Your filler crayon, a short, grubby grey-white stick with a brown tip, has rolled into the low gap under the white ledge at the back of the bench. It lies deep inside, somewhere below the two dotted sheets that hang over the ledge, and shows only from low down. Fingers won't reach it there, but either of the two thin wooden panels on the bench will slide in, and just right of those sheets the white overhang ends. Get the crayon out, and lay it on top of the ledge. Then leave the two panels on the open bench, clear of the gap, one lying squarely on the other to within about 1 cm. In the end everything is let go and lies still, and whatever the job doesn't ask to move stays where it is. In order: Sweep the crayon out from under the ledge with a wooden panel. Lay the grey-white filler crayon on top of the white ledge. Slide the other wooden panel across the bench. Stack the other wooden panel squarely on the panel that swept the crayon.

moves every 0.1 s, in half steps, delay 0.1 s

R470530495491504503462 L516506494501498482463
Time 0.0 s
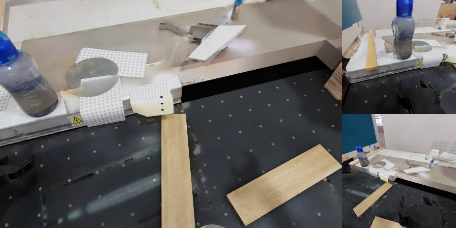C554 R592568317450559564577497564062e628565237 L403627309498558582600500503062e429614209

R440562491479506506463 L533512489503494463463
R417588486473506507474 L542520483502492451474
R408594487471510508493 L549522481502492444493
R406596487471510508500 L552522480502490442500
R406594487472508510500 L552522480502490442500e529510471
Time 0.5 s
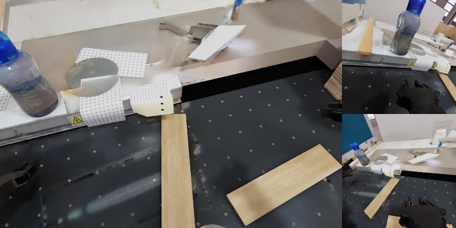C554 R575586314450568553582516555025e628568236 L412630306513553583593464508026e433616208

R407594491472508510500 L554522480505490441500e531508465
R408594494470508510500 L548522479503490440500
R410594507471508508500 L550524477504490438500
R415594519472508509500 L552522478504490437500
R410590515474506509500 L552522480504490438500
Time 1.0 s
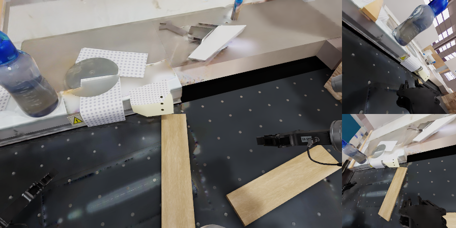C554 R552613313448577537584539537025e627571246 L425635302531538587561422513026e442618202

R403588505474506509500 L549518483502490444500e538502470
R397582488476506510500 L546516485503490447500e532498463
R396576478478506510500 L537520480503490449500
R409558469483504509500 L530518484500492456500
R426544468485502508500 L531512488502494465500
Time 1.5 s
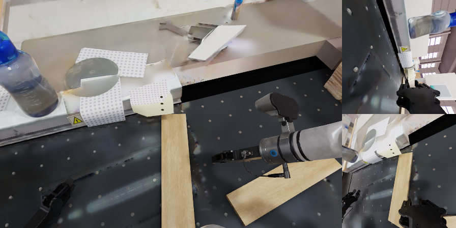C554 R529636310444580522583552519025e620582265 L436639298538519591517402513026e451619197

R460522480492500506500 L516504494501496482500e510496482
R485506494 L507502498500498494500e499496483
L495502496
L496502499
hold
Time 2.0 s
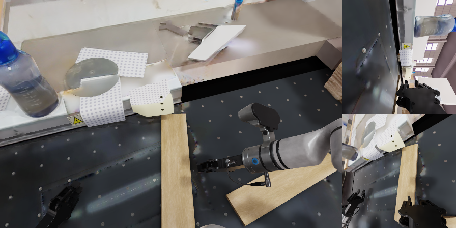C554 R522640307442579518581556516025e615588268 L440640297538514591505401513026e453618195

hold
R496508501 L534508506495518515500
R491514502 L567516512491536531500
R488520499 L589516516488548540500
R485520500 L589516518488548542500e426490509
R485520500 L590516518488550542500e417486521
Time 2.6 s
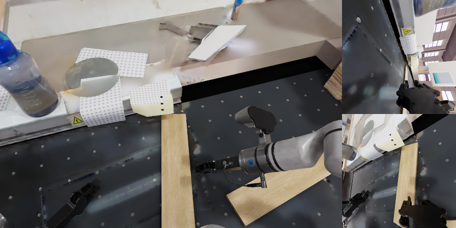C554 R521643307442579518582556516025e614591267 L454643299555530578528405516026e447618199

R485520500 L581520516486548546500
R485520500 L582518518488550547500
R486520498 L588514520491552543500
R487520500 L590514520491552543500
R487520500 L589514522489550543500e464458642
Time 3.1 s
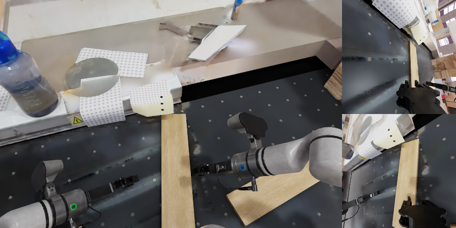C554 R518648307442579518581556516025e611595267 L477649303565561545566425507026e431614215

R488520499 L582512520491546539500e483450641
R488518499 L567510520494542536500
R494510498 L538504513496524520500
L517498507500508506500
hold
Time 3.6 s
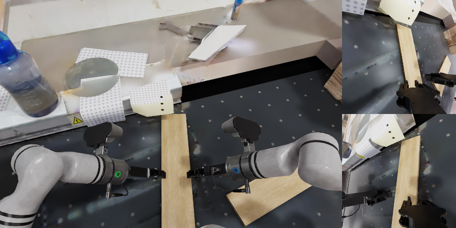C554 R516652307442579518581556516025e609598266 L492652307557579522582444488026e429605241

hold
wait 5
R494516500 L504518499
R489536501 L508536500
R504534501 L498534501
R518522503 L482522503
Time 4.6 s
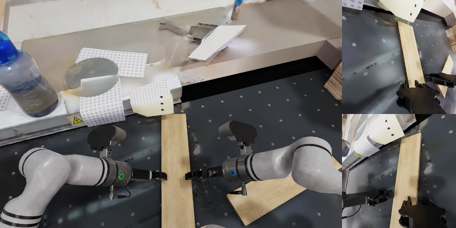C554 R515656307442579518581556517025e608600265 L493656306557580521582445487026e430606241

R515512505 L484510504
R510506503 L491504503e487492500
R508504502 L493502502e489492503
R508504502 L491502502
R508504500 L494504500
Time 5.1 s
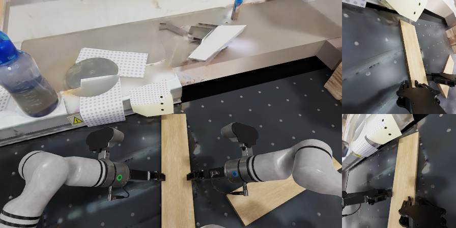C554 R516658307441579518581557516024e608600263 L492658307558579521582444488025e429606240

R508504500 L494504500
R506504500 L494502500
R506504500 L496502501
R506504500 L496502501
R506504500 L494504500
R506504500 L494504500
R506504500 L496502501
R506504500 L496502501
R504504501 L496502501
R504504501 L494504500
R498498499 L501498498
R490494497 L507494498
R480496496 L518496497
R470498497 L527500502
R471498498 L527500502
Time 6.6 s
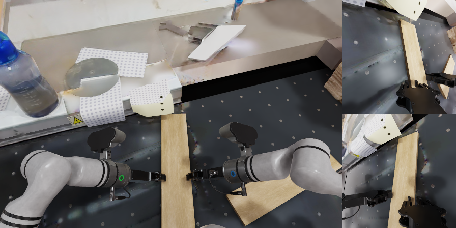C554 R515658307442580519582555515024e607601264 L493658306557580521582445489025e429606240

R480498498 L518498501e496494507
R480492498 L517492499e491490508
R471486493 L525486495
R437480488497494503500 L489482488499498498500
R403476482496490505500 L453478482495496494500
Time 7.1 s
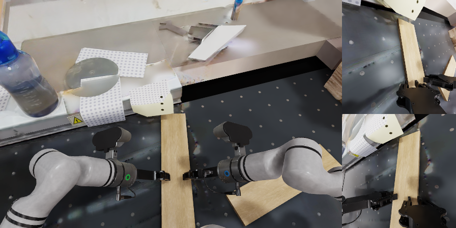C554 R512658307445581519583553515024e602603267 L495658307554581522584446490027e428605241

R382476477498486508500 L430482477495492494500
R379478479502484509500 L425486478499490496500
R378480476502484509500 L425488478502490494500
R378480476500484508500 L425490480502490494500
R378480476500484508500 L425490480502490494500
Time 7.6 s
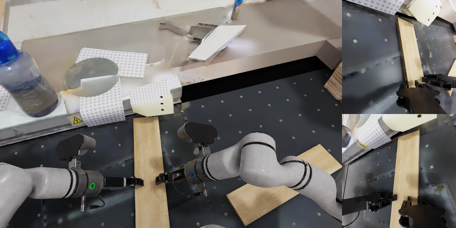C554 R491658304445582513583552521026e584607278 L474656302552581525584446498027e419603231

R378480474499484510500 L425490480499490496500
R379480472499484510500 L425492480499488496500
R379478472499486510500 L424492482502488494500
R377478472500486508500e419468534 L423492479502490494500
R377478472500484508500e420458537 L422492481499490496500
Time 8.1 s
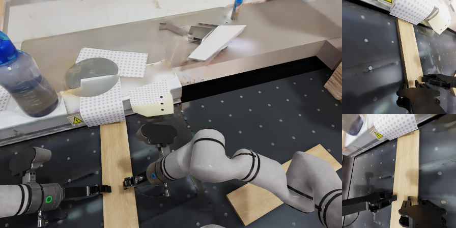C554 R467658301444582507580552529026e564606285 L451656297550581531584446506027e412601220

R389476473501484511500 L434490483499490496500
R399478474499488510500 L444490485502492494500
R432478478497492510500e459476511 L475492493502496494500
R458478481500494508500e485484510 L502492499
R474478488500498508500 L517490505502502494500
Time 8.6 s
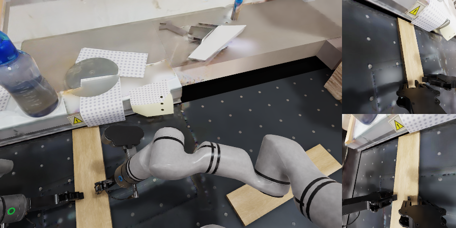C554 R451658298443582502577552535026e550599289 L435657293547582534583446513027e408597214

R475480486499498510500 L517488505502502494500
R475480486499496510500 L517488505504502495500
R475480486498498508500 L519488506504502495500
R476480489498498508500 L519488506504502495500
R477480487500498508500 L519488506502504494500
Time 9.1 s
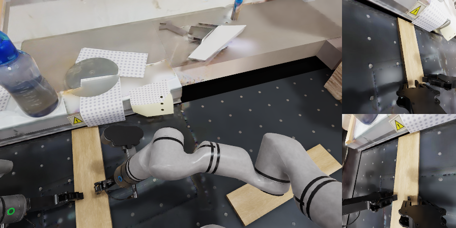C554 R451658298443582502577552535026e550598290 L434657293547582534583446513027e408597214

R475480486498498508500 L519488506502504494500
R475480486498498508500 L519488506504502495500e507508506
R477480487498496508500 L520488504504502495500
R477482487500496508500 L520492504502502494500
R477482487499498510500 L520492504502504494500
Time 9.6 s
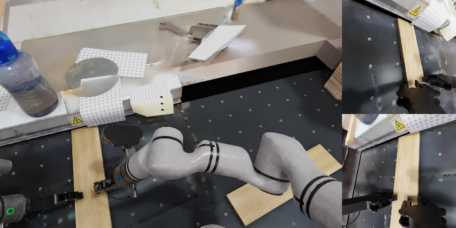C554 R450657299443582502577552536026e549598290 L434656293547582534583446513027e408598214

R477482487499498510500 L519490506504504495500
R477482487498498508500 L519490506504502495500
R477482487498498508500 L519490506502502494500
R477480487498498508500 L519490506502502494500
R477480487498498508500 L519490506502502494500
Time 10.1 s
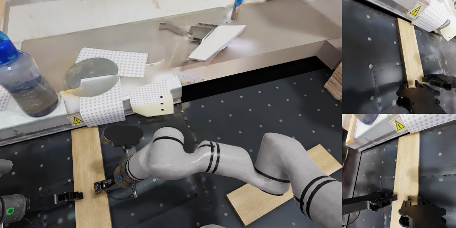C554 R450657299443582502577553536026e550598290 L434656293547582534583446513027e409598214

R477482487498498508500 L520490504504502495500
R477482487498498508500 L520490504504504495500
R477482487500498508500 L519490506504504495500
R477482487500498508500 L519490506
R477482487500498508500 L519490506
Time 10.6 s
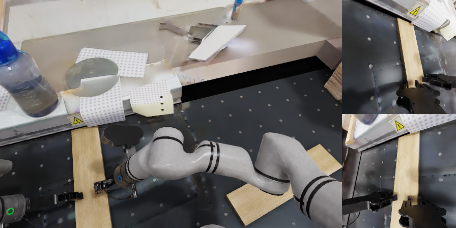C554 R450657299443582502577553535026e549598290 L434656293547581534583446513027e409598215

R477482487498498508500 L519490506
R477482487498498508500 L519490506
R471482514498498508500 L514490531
R465482542498496508500 L508490559
R462480560500498508500 L504488576
R462478560500500508500 L504488578
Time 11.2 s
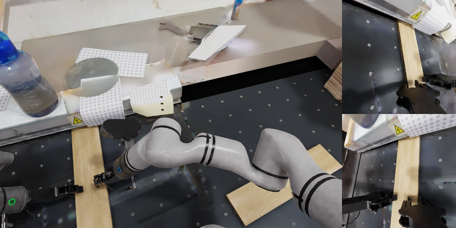C554 R449658305443582501577553536026e548596292 L433657299548581534583446513027e408597220

R486478548500500508500e501470523 L528488567
R510480536500500508500e526480524 L552488555
R531482524498500508500 L575488541
R539482516498500508500 L582488533504502495500
R543484511498498508500 L586490527504504495500
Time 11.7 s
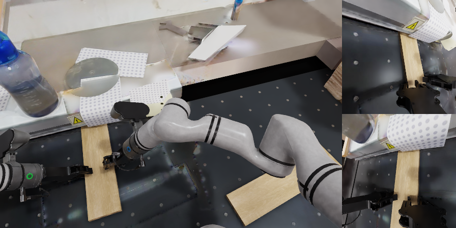C554 R455657317443582502577553536026e552591296 L439657311547581534583446514027e411595232

R543484509498498508500 L588488528504504495500
R543484509498500508500 L588488528504504495500
R543482511498500506500 L586486527504504495500
R543482511498500506500 L586486526504504495500
R543482511498500508500 L588486528506504495500
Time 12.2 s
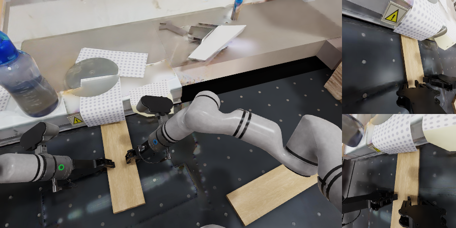C554 R471657322443582502577553536026e566593297 L454657316547582533583446514027e416598236

R543484511498500508500 L588488526506504495500
R543484511498500508500 L588486526504504495500
R543484511498500506500 L588486526504504495500
R545484511498500506500 L588486526504504495500e543512530
R543484511500498506500 L589486524504504495500
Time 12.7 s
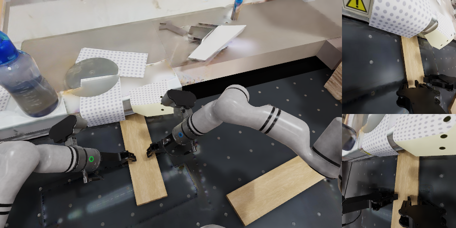C554 R487657327443582502577553536026e579593295 L470657321547582533583447514027e423600242

R545486509498500506500 L589486522504504495500
R543486509498500508500 L589486524504504495500
R543486511498500508500e530504484 L589486524504504493500
R545488511498500506500 L589486524504504493500
R543490511496500505500 L589486522504502495500
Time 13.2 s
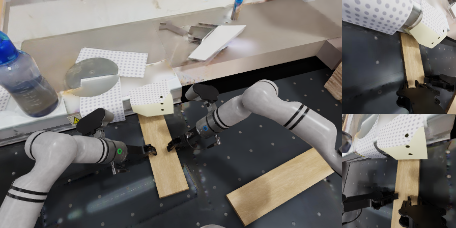C554 R503656331442582502576553536026e589592292 L486657326547582534583446513027e432601249

R545488511496500505500 L589486522504502495500
R545488511498500506500 L589486522504504495500e530482534
R543488511498500508500 L589486524502504494500e527476535
R541488510496500507500 L587484524502504494500
R540486512496500505500 L586484521504502495500
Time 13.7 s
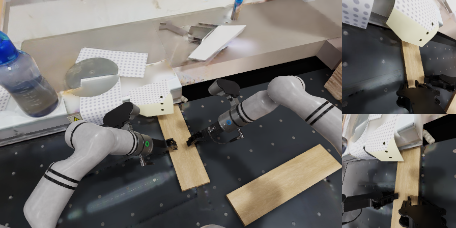C554 R519657336442582502576553536026e596590289 L502657331547582533584447514027e439598256

R541488510 L586484521504502493500
R515488505498500506500 L561484514504504493500e520484518
R490488497498500506500 L536484506504502495500e503488511
R475488493500498508500 L522484504502500494500
R475488493500498508500 L522484504502502494500
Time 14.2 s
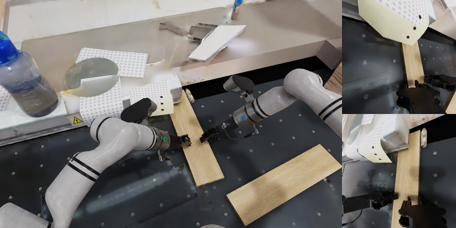C554 R528657339443582502577553535026e599588288 L512657334547582534584447513027e445595260

R475488493498498508500 L520484504502502494500
R475488493498496506500 L520484504502502492500
R475488493498496506500 L520484502502502492500
R475486495500498506500 L520484504502500492500
R475486495500498506500 L520484504502500494500
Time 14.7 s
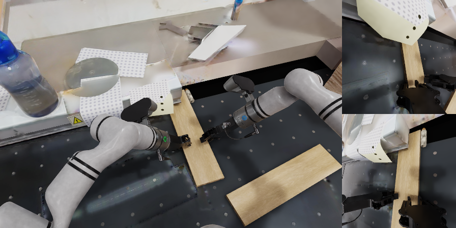C554 R529657339443582502577553535026e599588288 L512657334547582533584447512027e445595261

R475488493500498506500 L520484504504500495500
R475488493500498508500 L520484504504502495500
R475488493500498508500 L522484504504502493500
R475488495498498506500 L522484504502502492500
R475488495498498506500 L520484504502500494500
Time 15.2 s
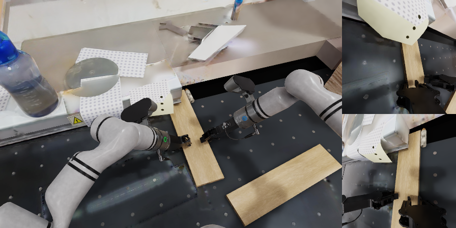C554 R529657339442582502577553535026e599588288 L512657334547582533584447512027e445595260

R475488495500496506500 L520484504502500494500
R475488493500496506500 L522484502504502495500
R475488493498498506500 L522484502504502495500
R475488493498498508500 L520484502502502494500
R475488493500498506500 L520484504502502492500
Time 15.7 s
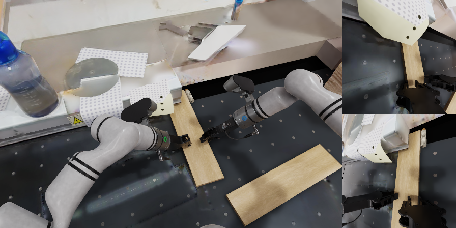C554 R528657339442582502577553535026e599588288 L512657334546582533584447513027e445595260

R475488495500498506500 L522484504502502492500
R475488495500496506500 L522484504502500492500
R475486495498498508500 L522484504502500494500
R475486495498498508500 L520484504504502495500
R475488493498498506500 L520484504504502495500
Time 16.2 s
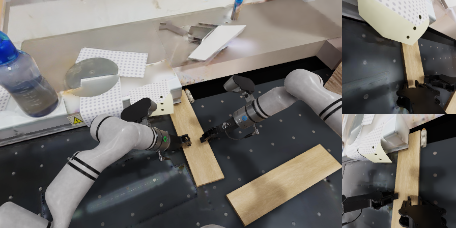C554 R529657339442582502577553535026e599588288 L512657334547582533584447513027e445595261

R475488493500498506500 L520484504504502495500
R475486495500496506500 L520484504502502492500
R475486495500496506500 L520484504502500492500
R475488495500498506500 L520484504502500492500
R475488495500498506500 L520484504504502495500
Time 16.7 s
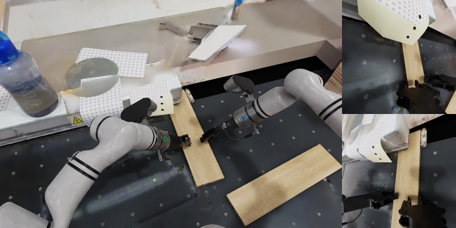C554 R529657338443582502577553535026e599588288 L512657334547582533584447513027e445595260

R475488495498498508500 L520484504504502495500
R475488495498498508500 L522484504504502495500
R475488495500498506500 L520484504502500494500
R475486495500498506500 L520484504502500494500
R475488495500498506500 L520484504504502495500
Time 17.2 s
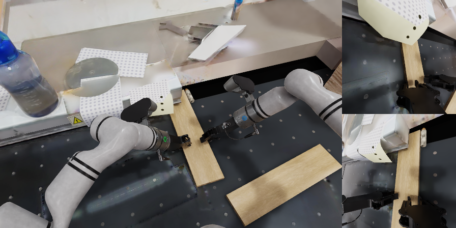C554 R528657338442582502577553535026e599588288 L512657334547582533584447513027e445595260

R475488495500498506500 L522484504504502495500
R475488495500498506500 L522484504504502495500
R475488495500498506500 L522484504504502493500
R475488495498498506500 L522484504502502492500
R475486495498496506500 L522484504502502494500
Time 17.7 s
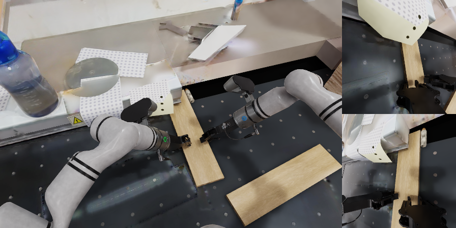C554 R528657339443582502577553535026e599588288 L512657334547582533584447513027e445595260

R475486495500496508500 L522484504502500494500
R475488493500498508500 L520484502504500495500
R475488493498500508500 L520484502504502495500
R475488493498498506500 L520486504502502492500
R475488493500498506500 L520486504502502492500
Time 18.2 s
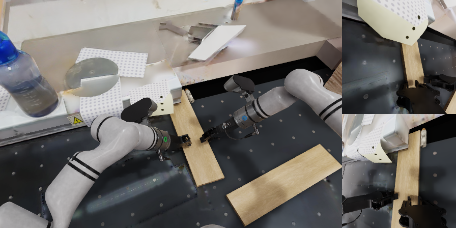C554 R529657339442582502577553535026e599588288 L512657334547582533584447513027e445595260

R475486495500498506500 L520484504502500494500
R475488493500496506500 L520484504502500494500
R475488493498496506500 L522484504504502495500
R475486495498498506500 L522484504504502495500
R475486495498498508500 L520484504504502495500
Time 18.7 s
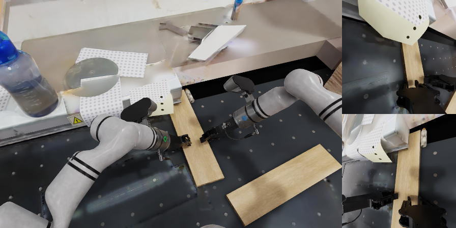C554 R528657339443582502577553535026e599588288 L512657334547582533584447513027e445595261

R475488495500498508500 L520484504504502495500
R475488493500498506500 L520484504504502493500
R475488493500498506500 L520486504502502492500
R475488495500496506500 L520486504502502494500
R475488495500498506500 L522484504502500494500
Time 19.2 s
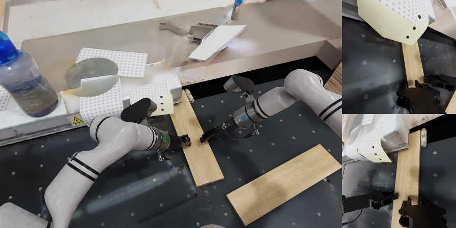C554 R528657338443582502577553535026e599588288 L512657334547582533584447512027e445595260

R475488495498498506500 L522484504504500495500
R475488493498498506500 L520484504504502495500
R475486493500498508500 L520486502504502495500
R475486493500496508500 L522486502502502492500
R475488493498496506500 L522486504502502492500
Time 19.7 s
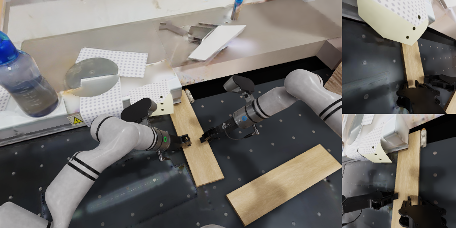C554 R528657338442582502577553535026e599588288 L512657334547582533584447512027e445595260

R475488495498498506500 L520484504502500492500
R475488495500498506500 L520484502502500494500
R475488495500498506500 L520486502502502494500
R475488493500498506500 L522486504504502495500
R475488495500498506500 L522484504502500494500
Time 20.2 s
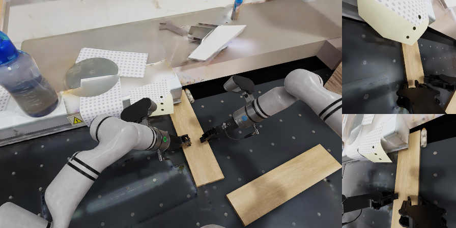C554 R528657338443582502577553535026e599588288 L512657334547582533584447513027e445595260

R475488495498498508500 L522484504502502494500
R457488475498498508500 L503484484504502495500
R438488455500498506500 L484484464504502493500
R432488434502498507500 L477488445502504492500
R437488425502500509500 L481488436502504494500
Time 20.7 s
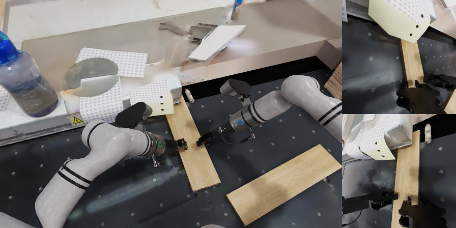C554 R524657334443582503578553534026e600590286 L508657329547582533584447512027e440598256

R443488416500500508500 L487488430502506494500e443516454
R446488413500502508500 L491488426504508495500e444512450
R446488413502502509500 L491486426504508493500
R446488413502502509500 L491486426504506493500
R446486413502502509500 L491488424502506494500
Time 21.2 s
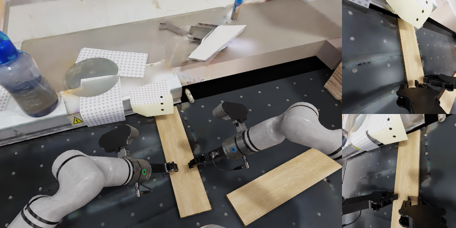C554 R517657315443582506579552531026e605595276 L500657311548581532584447508027e428603244

R447486411502502509500 L491488424502508494500
R447486411502502509500 L491490424502508494500
R447486411502502509500e479546450 L492490422502508494500
R470490445499498510500e492530458 L489496451502504494500
R492496479497496510500 L487502480500502494500
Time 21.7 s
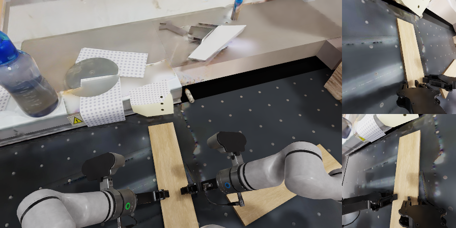C554 R511658296443582510580552529026e605602266 L494657293550581530585447503027e420605229

R506490500498500508500 L485496495
R517486505 L476490495
R513490506 L480492498
R503496503 L490498499
R496496499
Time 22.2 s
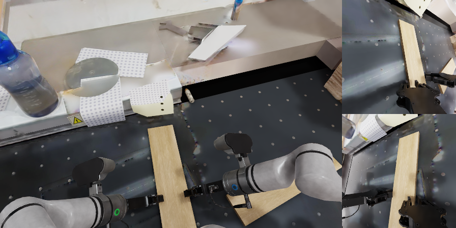C554 R513657295441580509578555529025e607601263 L491656291552580530583445502026e416604225

R496496501
R496496501
R494496500
R494496500
R496494501
R496494501
R496496501
R494496500
R496496501
R496496501
R494496500
R494496500
R496496501
R496496501
R494496500
R494496500
R496496501
R496496501
R494496500
R494496500
R496496501
R496496501
R503470532506500500516
R510446564514500496517
R513450604526496491511
R512466620531494488500
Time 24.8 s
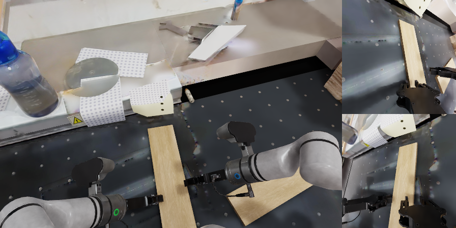C554 R515651304442581514580551532040e608598268 L490656291552580530583445502026e416604224

R513484639533498487500
R509494645535498487500
R507500646533498487500e463502539
R505500645533496489500e460504536
R500498642532496491500
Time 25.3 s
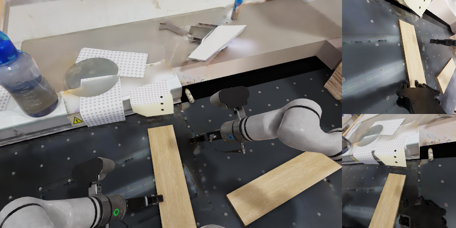C554 R520649339453580536584529547041e602594280 L490656291552580530583445502026e416604224

R504498643533498489500
R501498638533498489500
R500498635532498491500
R497498610525498493500
R496498584518498495500
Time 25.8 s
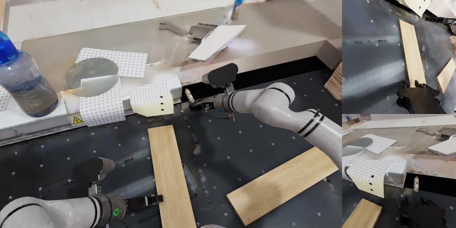C554 R523650374460572556584505553041e593593288 L490656291552580530583445502026e416604224

R491496543511498499500
R490496514e487508502
R489496501
R492500498
R496500499
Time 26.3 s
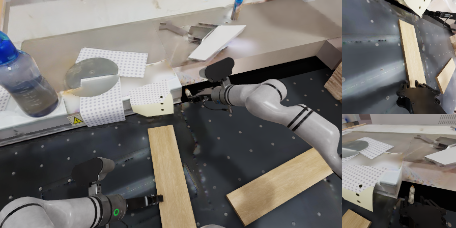C554 R523650383461569561584500554041e589594290 L490656291552580530583445502026e416604224

R494498498
R494498500
R494498500
R494498500
R494498500
R494498500
R496496501
R494496500
R494496500
R496496501
R496496501
R496496501
R496496501
R496496501
R496498501
R496498499
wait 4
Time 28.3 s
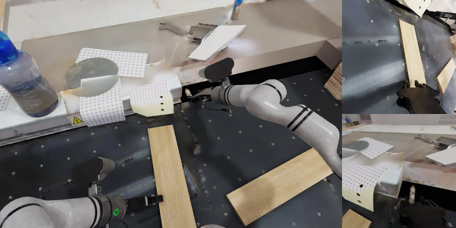C554 R522649382461569561584500554041e588594290 L490656291552580530583445502026e416604224

R492516512
R484530526
R479534529
R477530527
R485528516
R489524507
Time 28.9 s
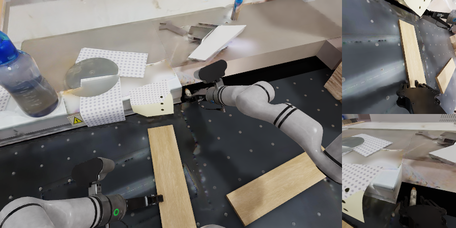C554 R520656388461569561584500554041e582594293 L490656291552580530583445502026e416604224

R493514502
R496504501
hold
hold
hold
R500500500501500498468
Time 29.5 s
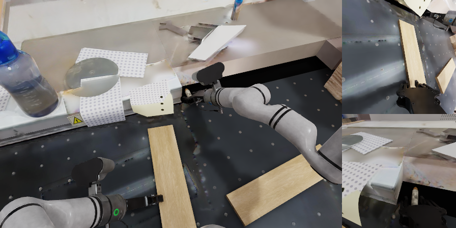C554 R519659389461569561584500554041e580594293 L490656291552580530583445502026e416604224

R500500500500500500468
R498500499500500500479
R498500499500500500491
R500500500500500500491
R500500500500500500491
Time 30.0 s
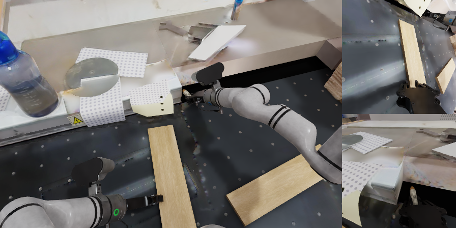C554 R519659389461569561584500554018e581594293 L490656291552580530583445502026e416604224

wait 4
R504460493
R510422488
R513380500502502499490
R515370505
R483366516503504497490
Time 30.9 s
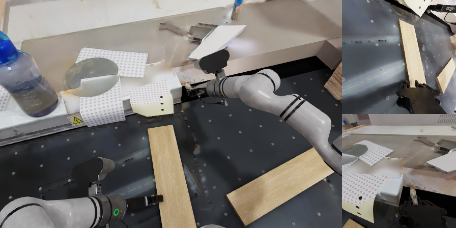C554 R519643387461570560585501553018e583589295 L490656291552580530583445502026e416604224

R457376519502506499490
R407422525504506499490
R382466534502508499490e376474532
R370504524499504498490
R373510519500504500490
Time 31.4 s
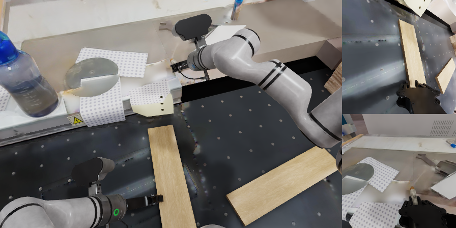C554 R502624393467570564589500546018e569578304 L490656291552580530583445502026e416604224

R424526511
R465540500
R498536501
R500522500
R502506501
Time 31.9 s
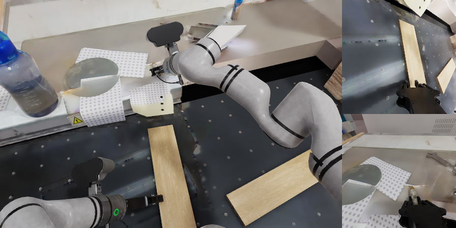C554 R489630395468570564589500545018e553577303 L490656291552580530583445502026e416604224

hold
hold
hold
hold
R501500502500500500514
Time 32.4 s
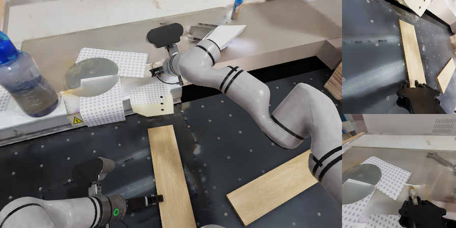C554 R489631395467569564589500545018e553577303 L490656291552580530583445502026e416604224

R501500502500500500508
R500500500500500500505
hold
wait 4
R516470482499504502500
R534442462499508504500
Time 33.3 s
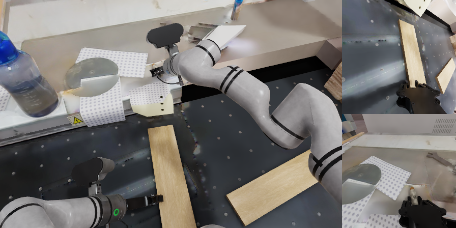C554 R489630394468570564589500545026e555578303 L490656291552580530583445502026e416604224

R580458447497518510500
R620494433493530517500
R643518426489536517500
R639516424490536518500
R635514425490536518500
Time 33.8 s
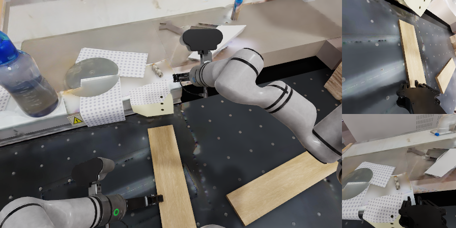C554 R512625378472569567596516524026e577587298 L490656291552580530583445502026e416604224

R633516423490536520500
R632518422490536520500e571552421
R630522420489536517500e564548410
R632536435488536519500
R633544452490536520500
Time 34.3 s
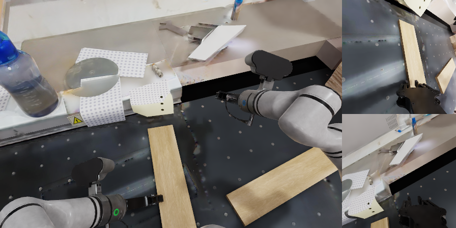C554 R544628359481571568594534491026e596599279 L490656291552580530583445502026e416604224

R640552458490536520500
R635554454490532520500
R632554441489530517500
R627552429489528516500
R617548414492528514500e503500363
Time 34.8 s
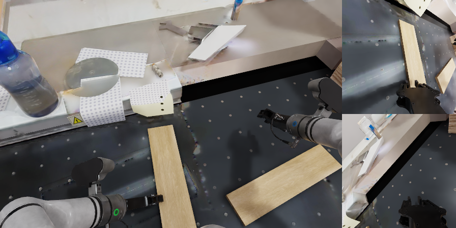C554 R577640347488574567580547463026e608603250 L490656291552580530583445502026e416604224

R612546402491528516500e489496361
R597538389490530518500
R593532382490532518500
R577522375492532519500
R572516371492536521500
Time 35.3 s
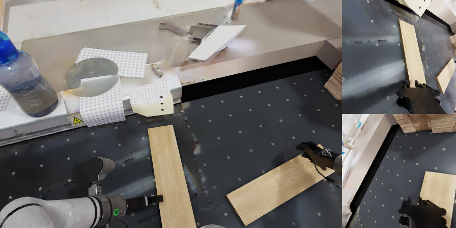C554 R602648321493577563562553442026e605600219 L490656291552580530583445502026e416604224

R564518402491528516500
R564522433492522512500
R536512471498512506500e487496486
R514504489e491504495
hold
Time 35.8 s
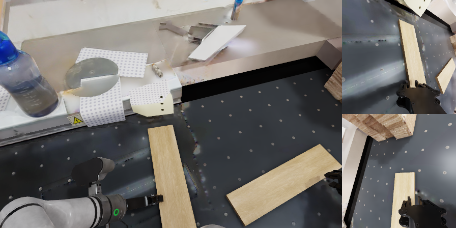C554 R615652303496580560544555430026e599594204 L490656291552580530583445502026e416604224

hold
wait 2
R498518506
R497534510
R490526520
R488508526
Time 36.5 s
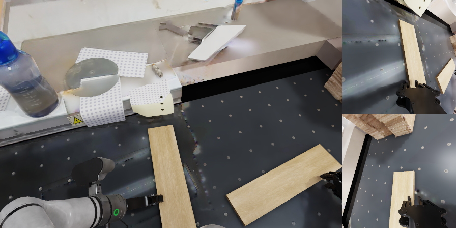C554 R614656304497580560545555429026e598597206 L490656291552580530583445502026e416604224

R481500542502490501500
R476500553500482500500
R474498559500478500500
R471498562500476500500
R467498561500474500500
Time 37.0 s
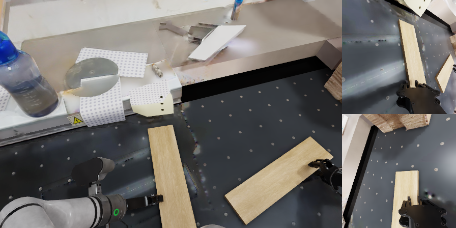C554 R610657315490580559552555435026e604599215 L490656291552580530583445502026e416604224

R465496563502474501500
R463496560502476501500
R462498558500476500500
R456498556500474500500
R456496556499476502500
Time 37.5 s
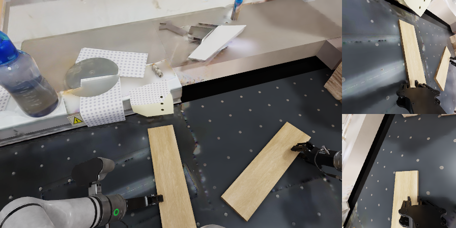C554 R601657329477580556565555448026e611599230 L490656291552580530583445502026e416604224

R453496553499476502500
R452496550502476501500
R451496546502476501500
R454496543500478500500
R471496527500488500500
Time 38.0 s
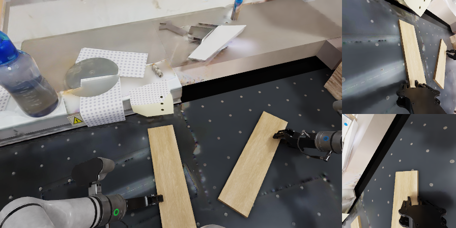C554 R590657341466580550574555463026e614598245 L490656291552580530583445502026e416604224

R488496511
hold
hold
R479500515500490500500
R458500529500480500500
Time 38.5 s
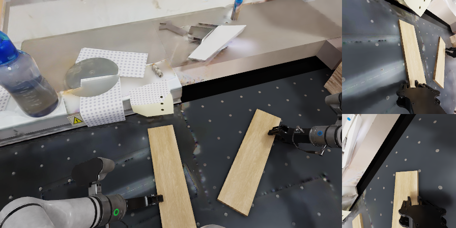C554 R587657343464580548576555466026e614598251 L490656291552580530583445502026e416604224

R441496537499474502500
R441496537499474502500
R440496534499476502500 L500496500
R438496532500476500500 L500494500
R438496527500476500500 L500480500
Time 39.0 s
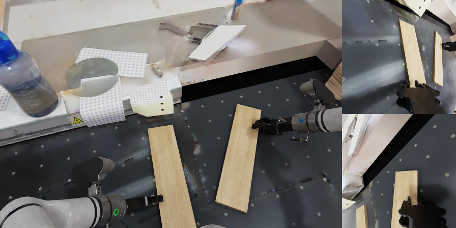C554 R573657351454580539582555483025e611596265 L490656291552580530583445502026e416603225

R436496525500476500500 L498468499
R435496522499476502500 L505468510
R433496522501476502500 L513474519
R432496517501476502500 L528484533502504501500
R429496514499476502500 L539492543
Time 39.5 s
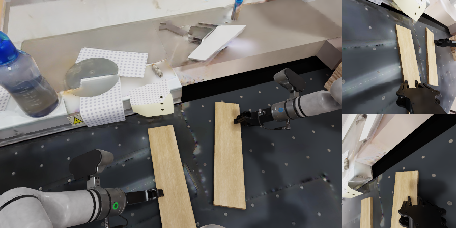C554 R558657357447580529583555501025e604593279 L492650294552580530583445502026e416601230

R433496509499478502500 L543496544
R438496507499480502500 L542498542501504498500
R443498504499482502500 L539498539
R441498503500482500500 L539498539
R469490464500486500500 L555502560500504500500
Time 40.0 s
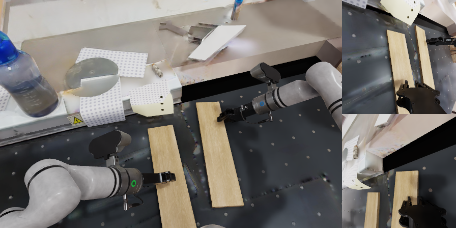C554 R544657359443580519582555516025e596591288 L500650304553580529583445500026e423600243

R499484427499490502500 L572506580500506500500
R524490405498492499500 L584506590501506498500
R526490405 L587508588501506498500
R520486418500494500500 L578508575
R519490428 L571506563498504499500
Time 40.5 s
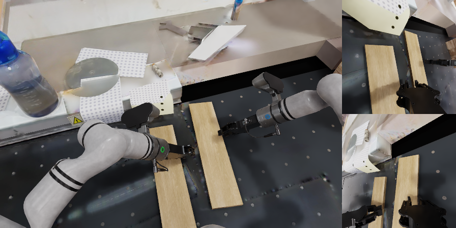C554 R544653341441579514580556522025e603595278 L516652325554580528583445497026e438594259

R511494462 L542504533
R506500487 L519500508
L505500497
L503500497
hold
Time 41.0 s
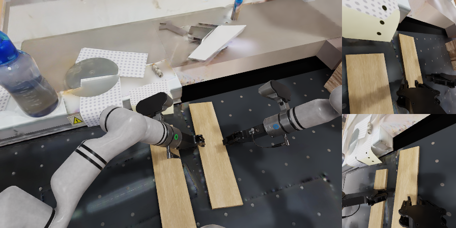C554 R546652334441580513580556523025e607596272 L523652331554580527583445496026e448590265

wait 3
R498512501 L504514499
R496524501 L506526500
R485530495 L512530501
R476526495 L518526501
R478514496 L518514501
R482504497 L515504498e500486508
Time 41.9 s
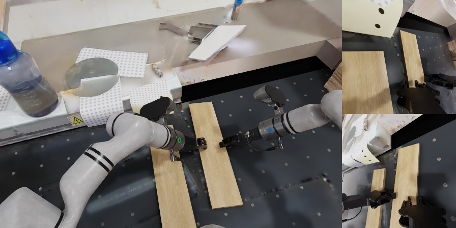C554 R543657334441580513580555523025e605598271 L525658332554580526583444497026e450591264

R483496495 L515496500e495482511
R477492493 L517490499
R475472480 L515470486
R472450467499496504500 L510450472
R464452446501494504500 L500450452504500495500
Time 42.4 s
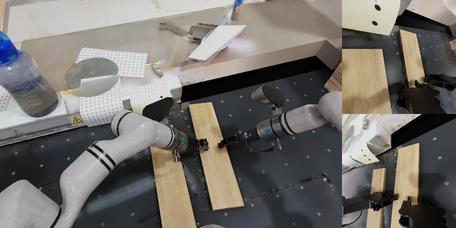C554 R543655332443581514582553521027e605599270 L526656330552581526584446498027e448589265

R453466428502492507500 L488464434504500495500e428510475
R438480421500492506500 L474476426e424512467
R428482427500492506500 L464476433504500495500
R411488442500492506500 L444482448504498495500
R397492453500492506500 L431488459502498494500
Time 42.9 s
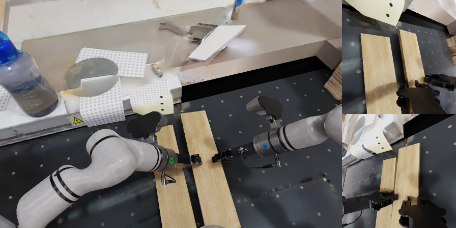C554 R533651317443582512581553524027e606601265 L517651314552581528584446499027e432591258

R386492462502492507500 L420494468501496496500
R383490465502492507500 L417494471
R390488470502492509500 L426494474501496496500
R400488470502490509500 L436494477500494494500e457508439
R435488479500494506500 L470492487e480510463
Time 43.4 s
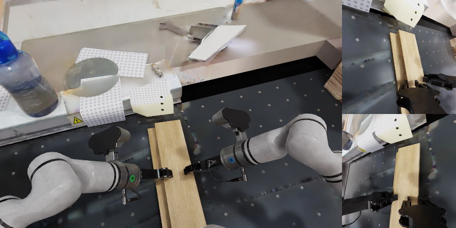C554 R512652309443581510580553526027e596607269 L495652306551581529585447501027e416593244

R464486487500496506500 L499492496
R479488492500496506500 L515488500
R481488492500496506500 L516488501
R481490492500498506500 L516488501
R481490492 L516488501
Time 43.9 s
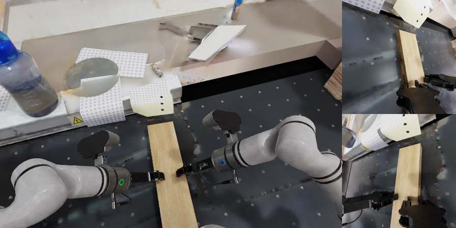C554 R508652308442581510580553528027e593608270 L491652305551581530584446503027e414594240

R481490492 L516488501
R481490492 L516488501
R481490492 L516488501
R479496494 L514494502
R479502494 L514502502
R479506494 L514504502
R481504492 L516504501
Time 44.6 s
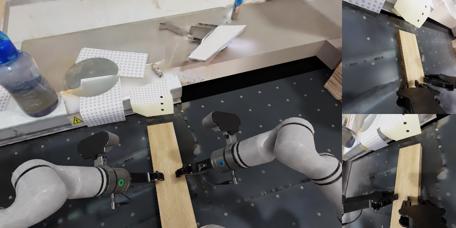C554 R508653308442581510580553528027e593609269 L491653305551581530584446503027e414594239

R490502497 L508502502
R500502500 L499500502
R510494501 L488494499
R520490502 L478490496
R518494503 L479494500
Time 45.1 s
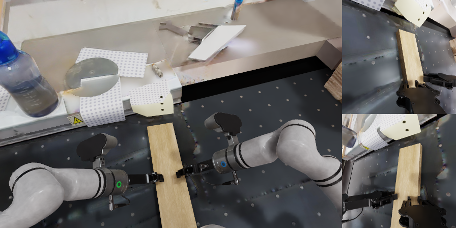C554 R509653308440579509578556528026e594609268 L490654304553579530583444501026e413595238

R506500500 L489498501
hold
hold
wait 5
R516482503500500500534 L467482505500502500534
R530464505500500500534 L436464512500502500534
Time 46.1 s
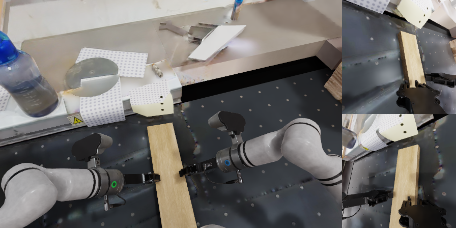C554 R510653309440579509578556528031e596607268 L488652304554579529583444501031e411593236

R545450511501500498523 L404454522501498502523
R550446508501500498505 L396450519499498502506
R543452511 L409458517
R534464506 L427466514
R520482504 L463484506
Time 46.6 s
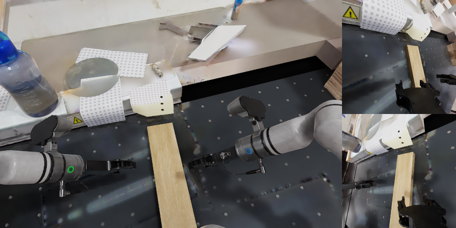C554 R520641310440579509578556528059e602602270 L467641309554579530583444500060e404584234

R508494502 L484496504
hold
hold
hold
hold
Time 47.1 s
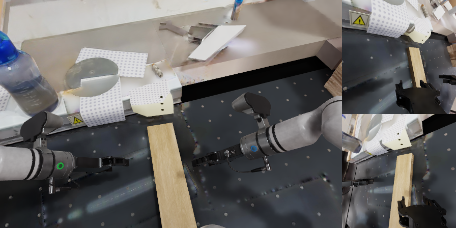C554 R522640311440580509578556528059e604600271 L464640309553579530583444501060e403582234

hold
hold
hold
hold
hold
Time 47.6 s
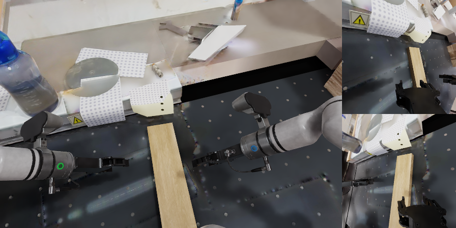C554 R522640311440580509578556528059e604600271 L464640309553579530583444501060e403582234

hold
hold
hold
hold
hold
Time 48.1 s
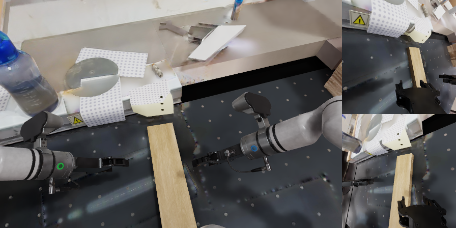C554 R522640311440580509578556528059e604600271 L464640309553579530583444501060e403582234

done
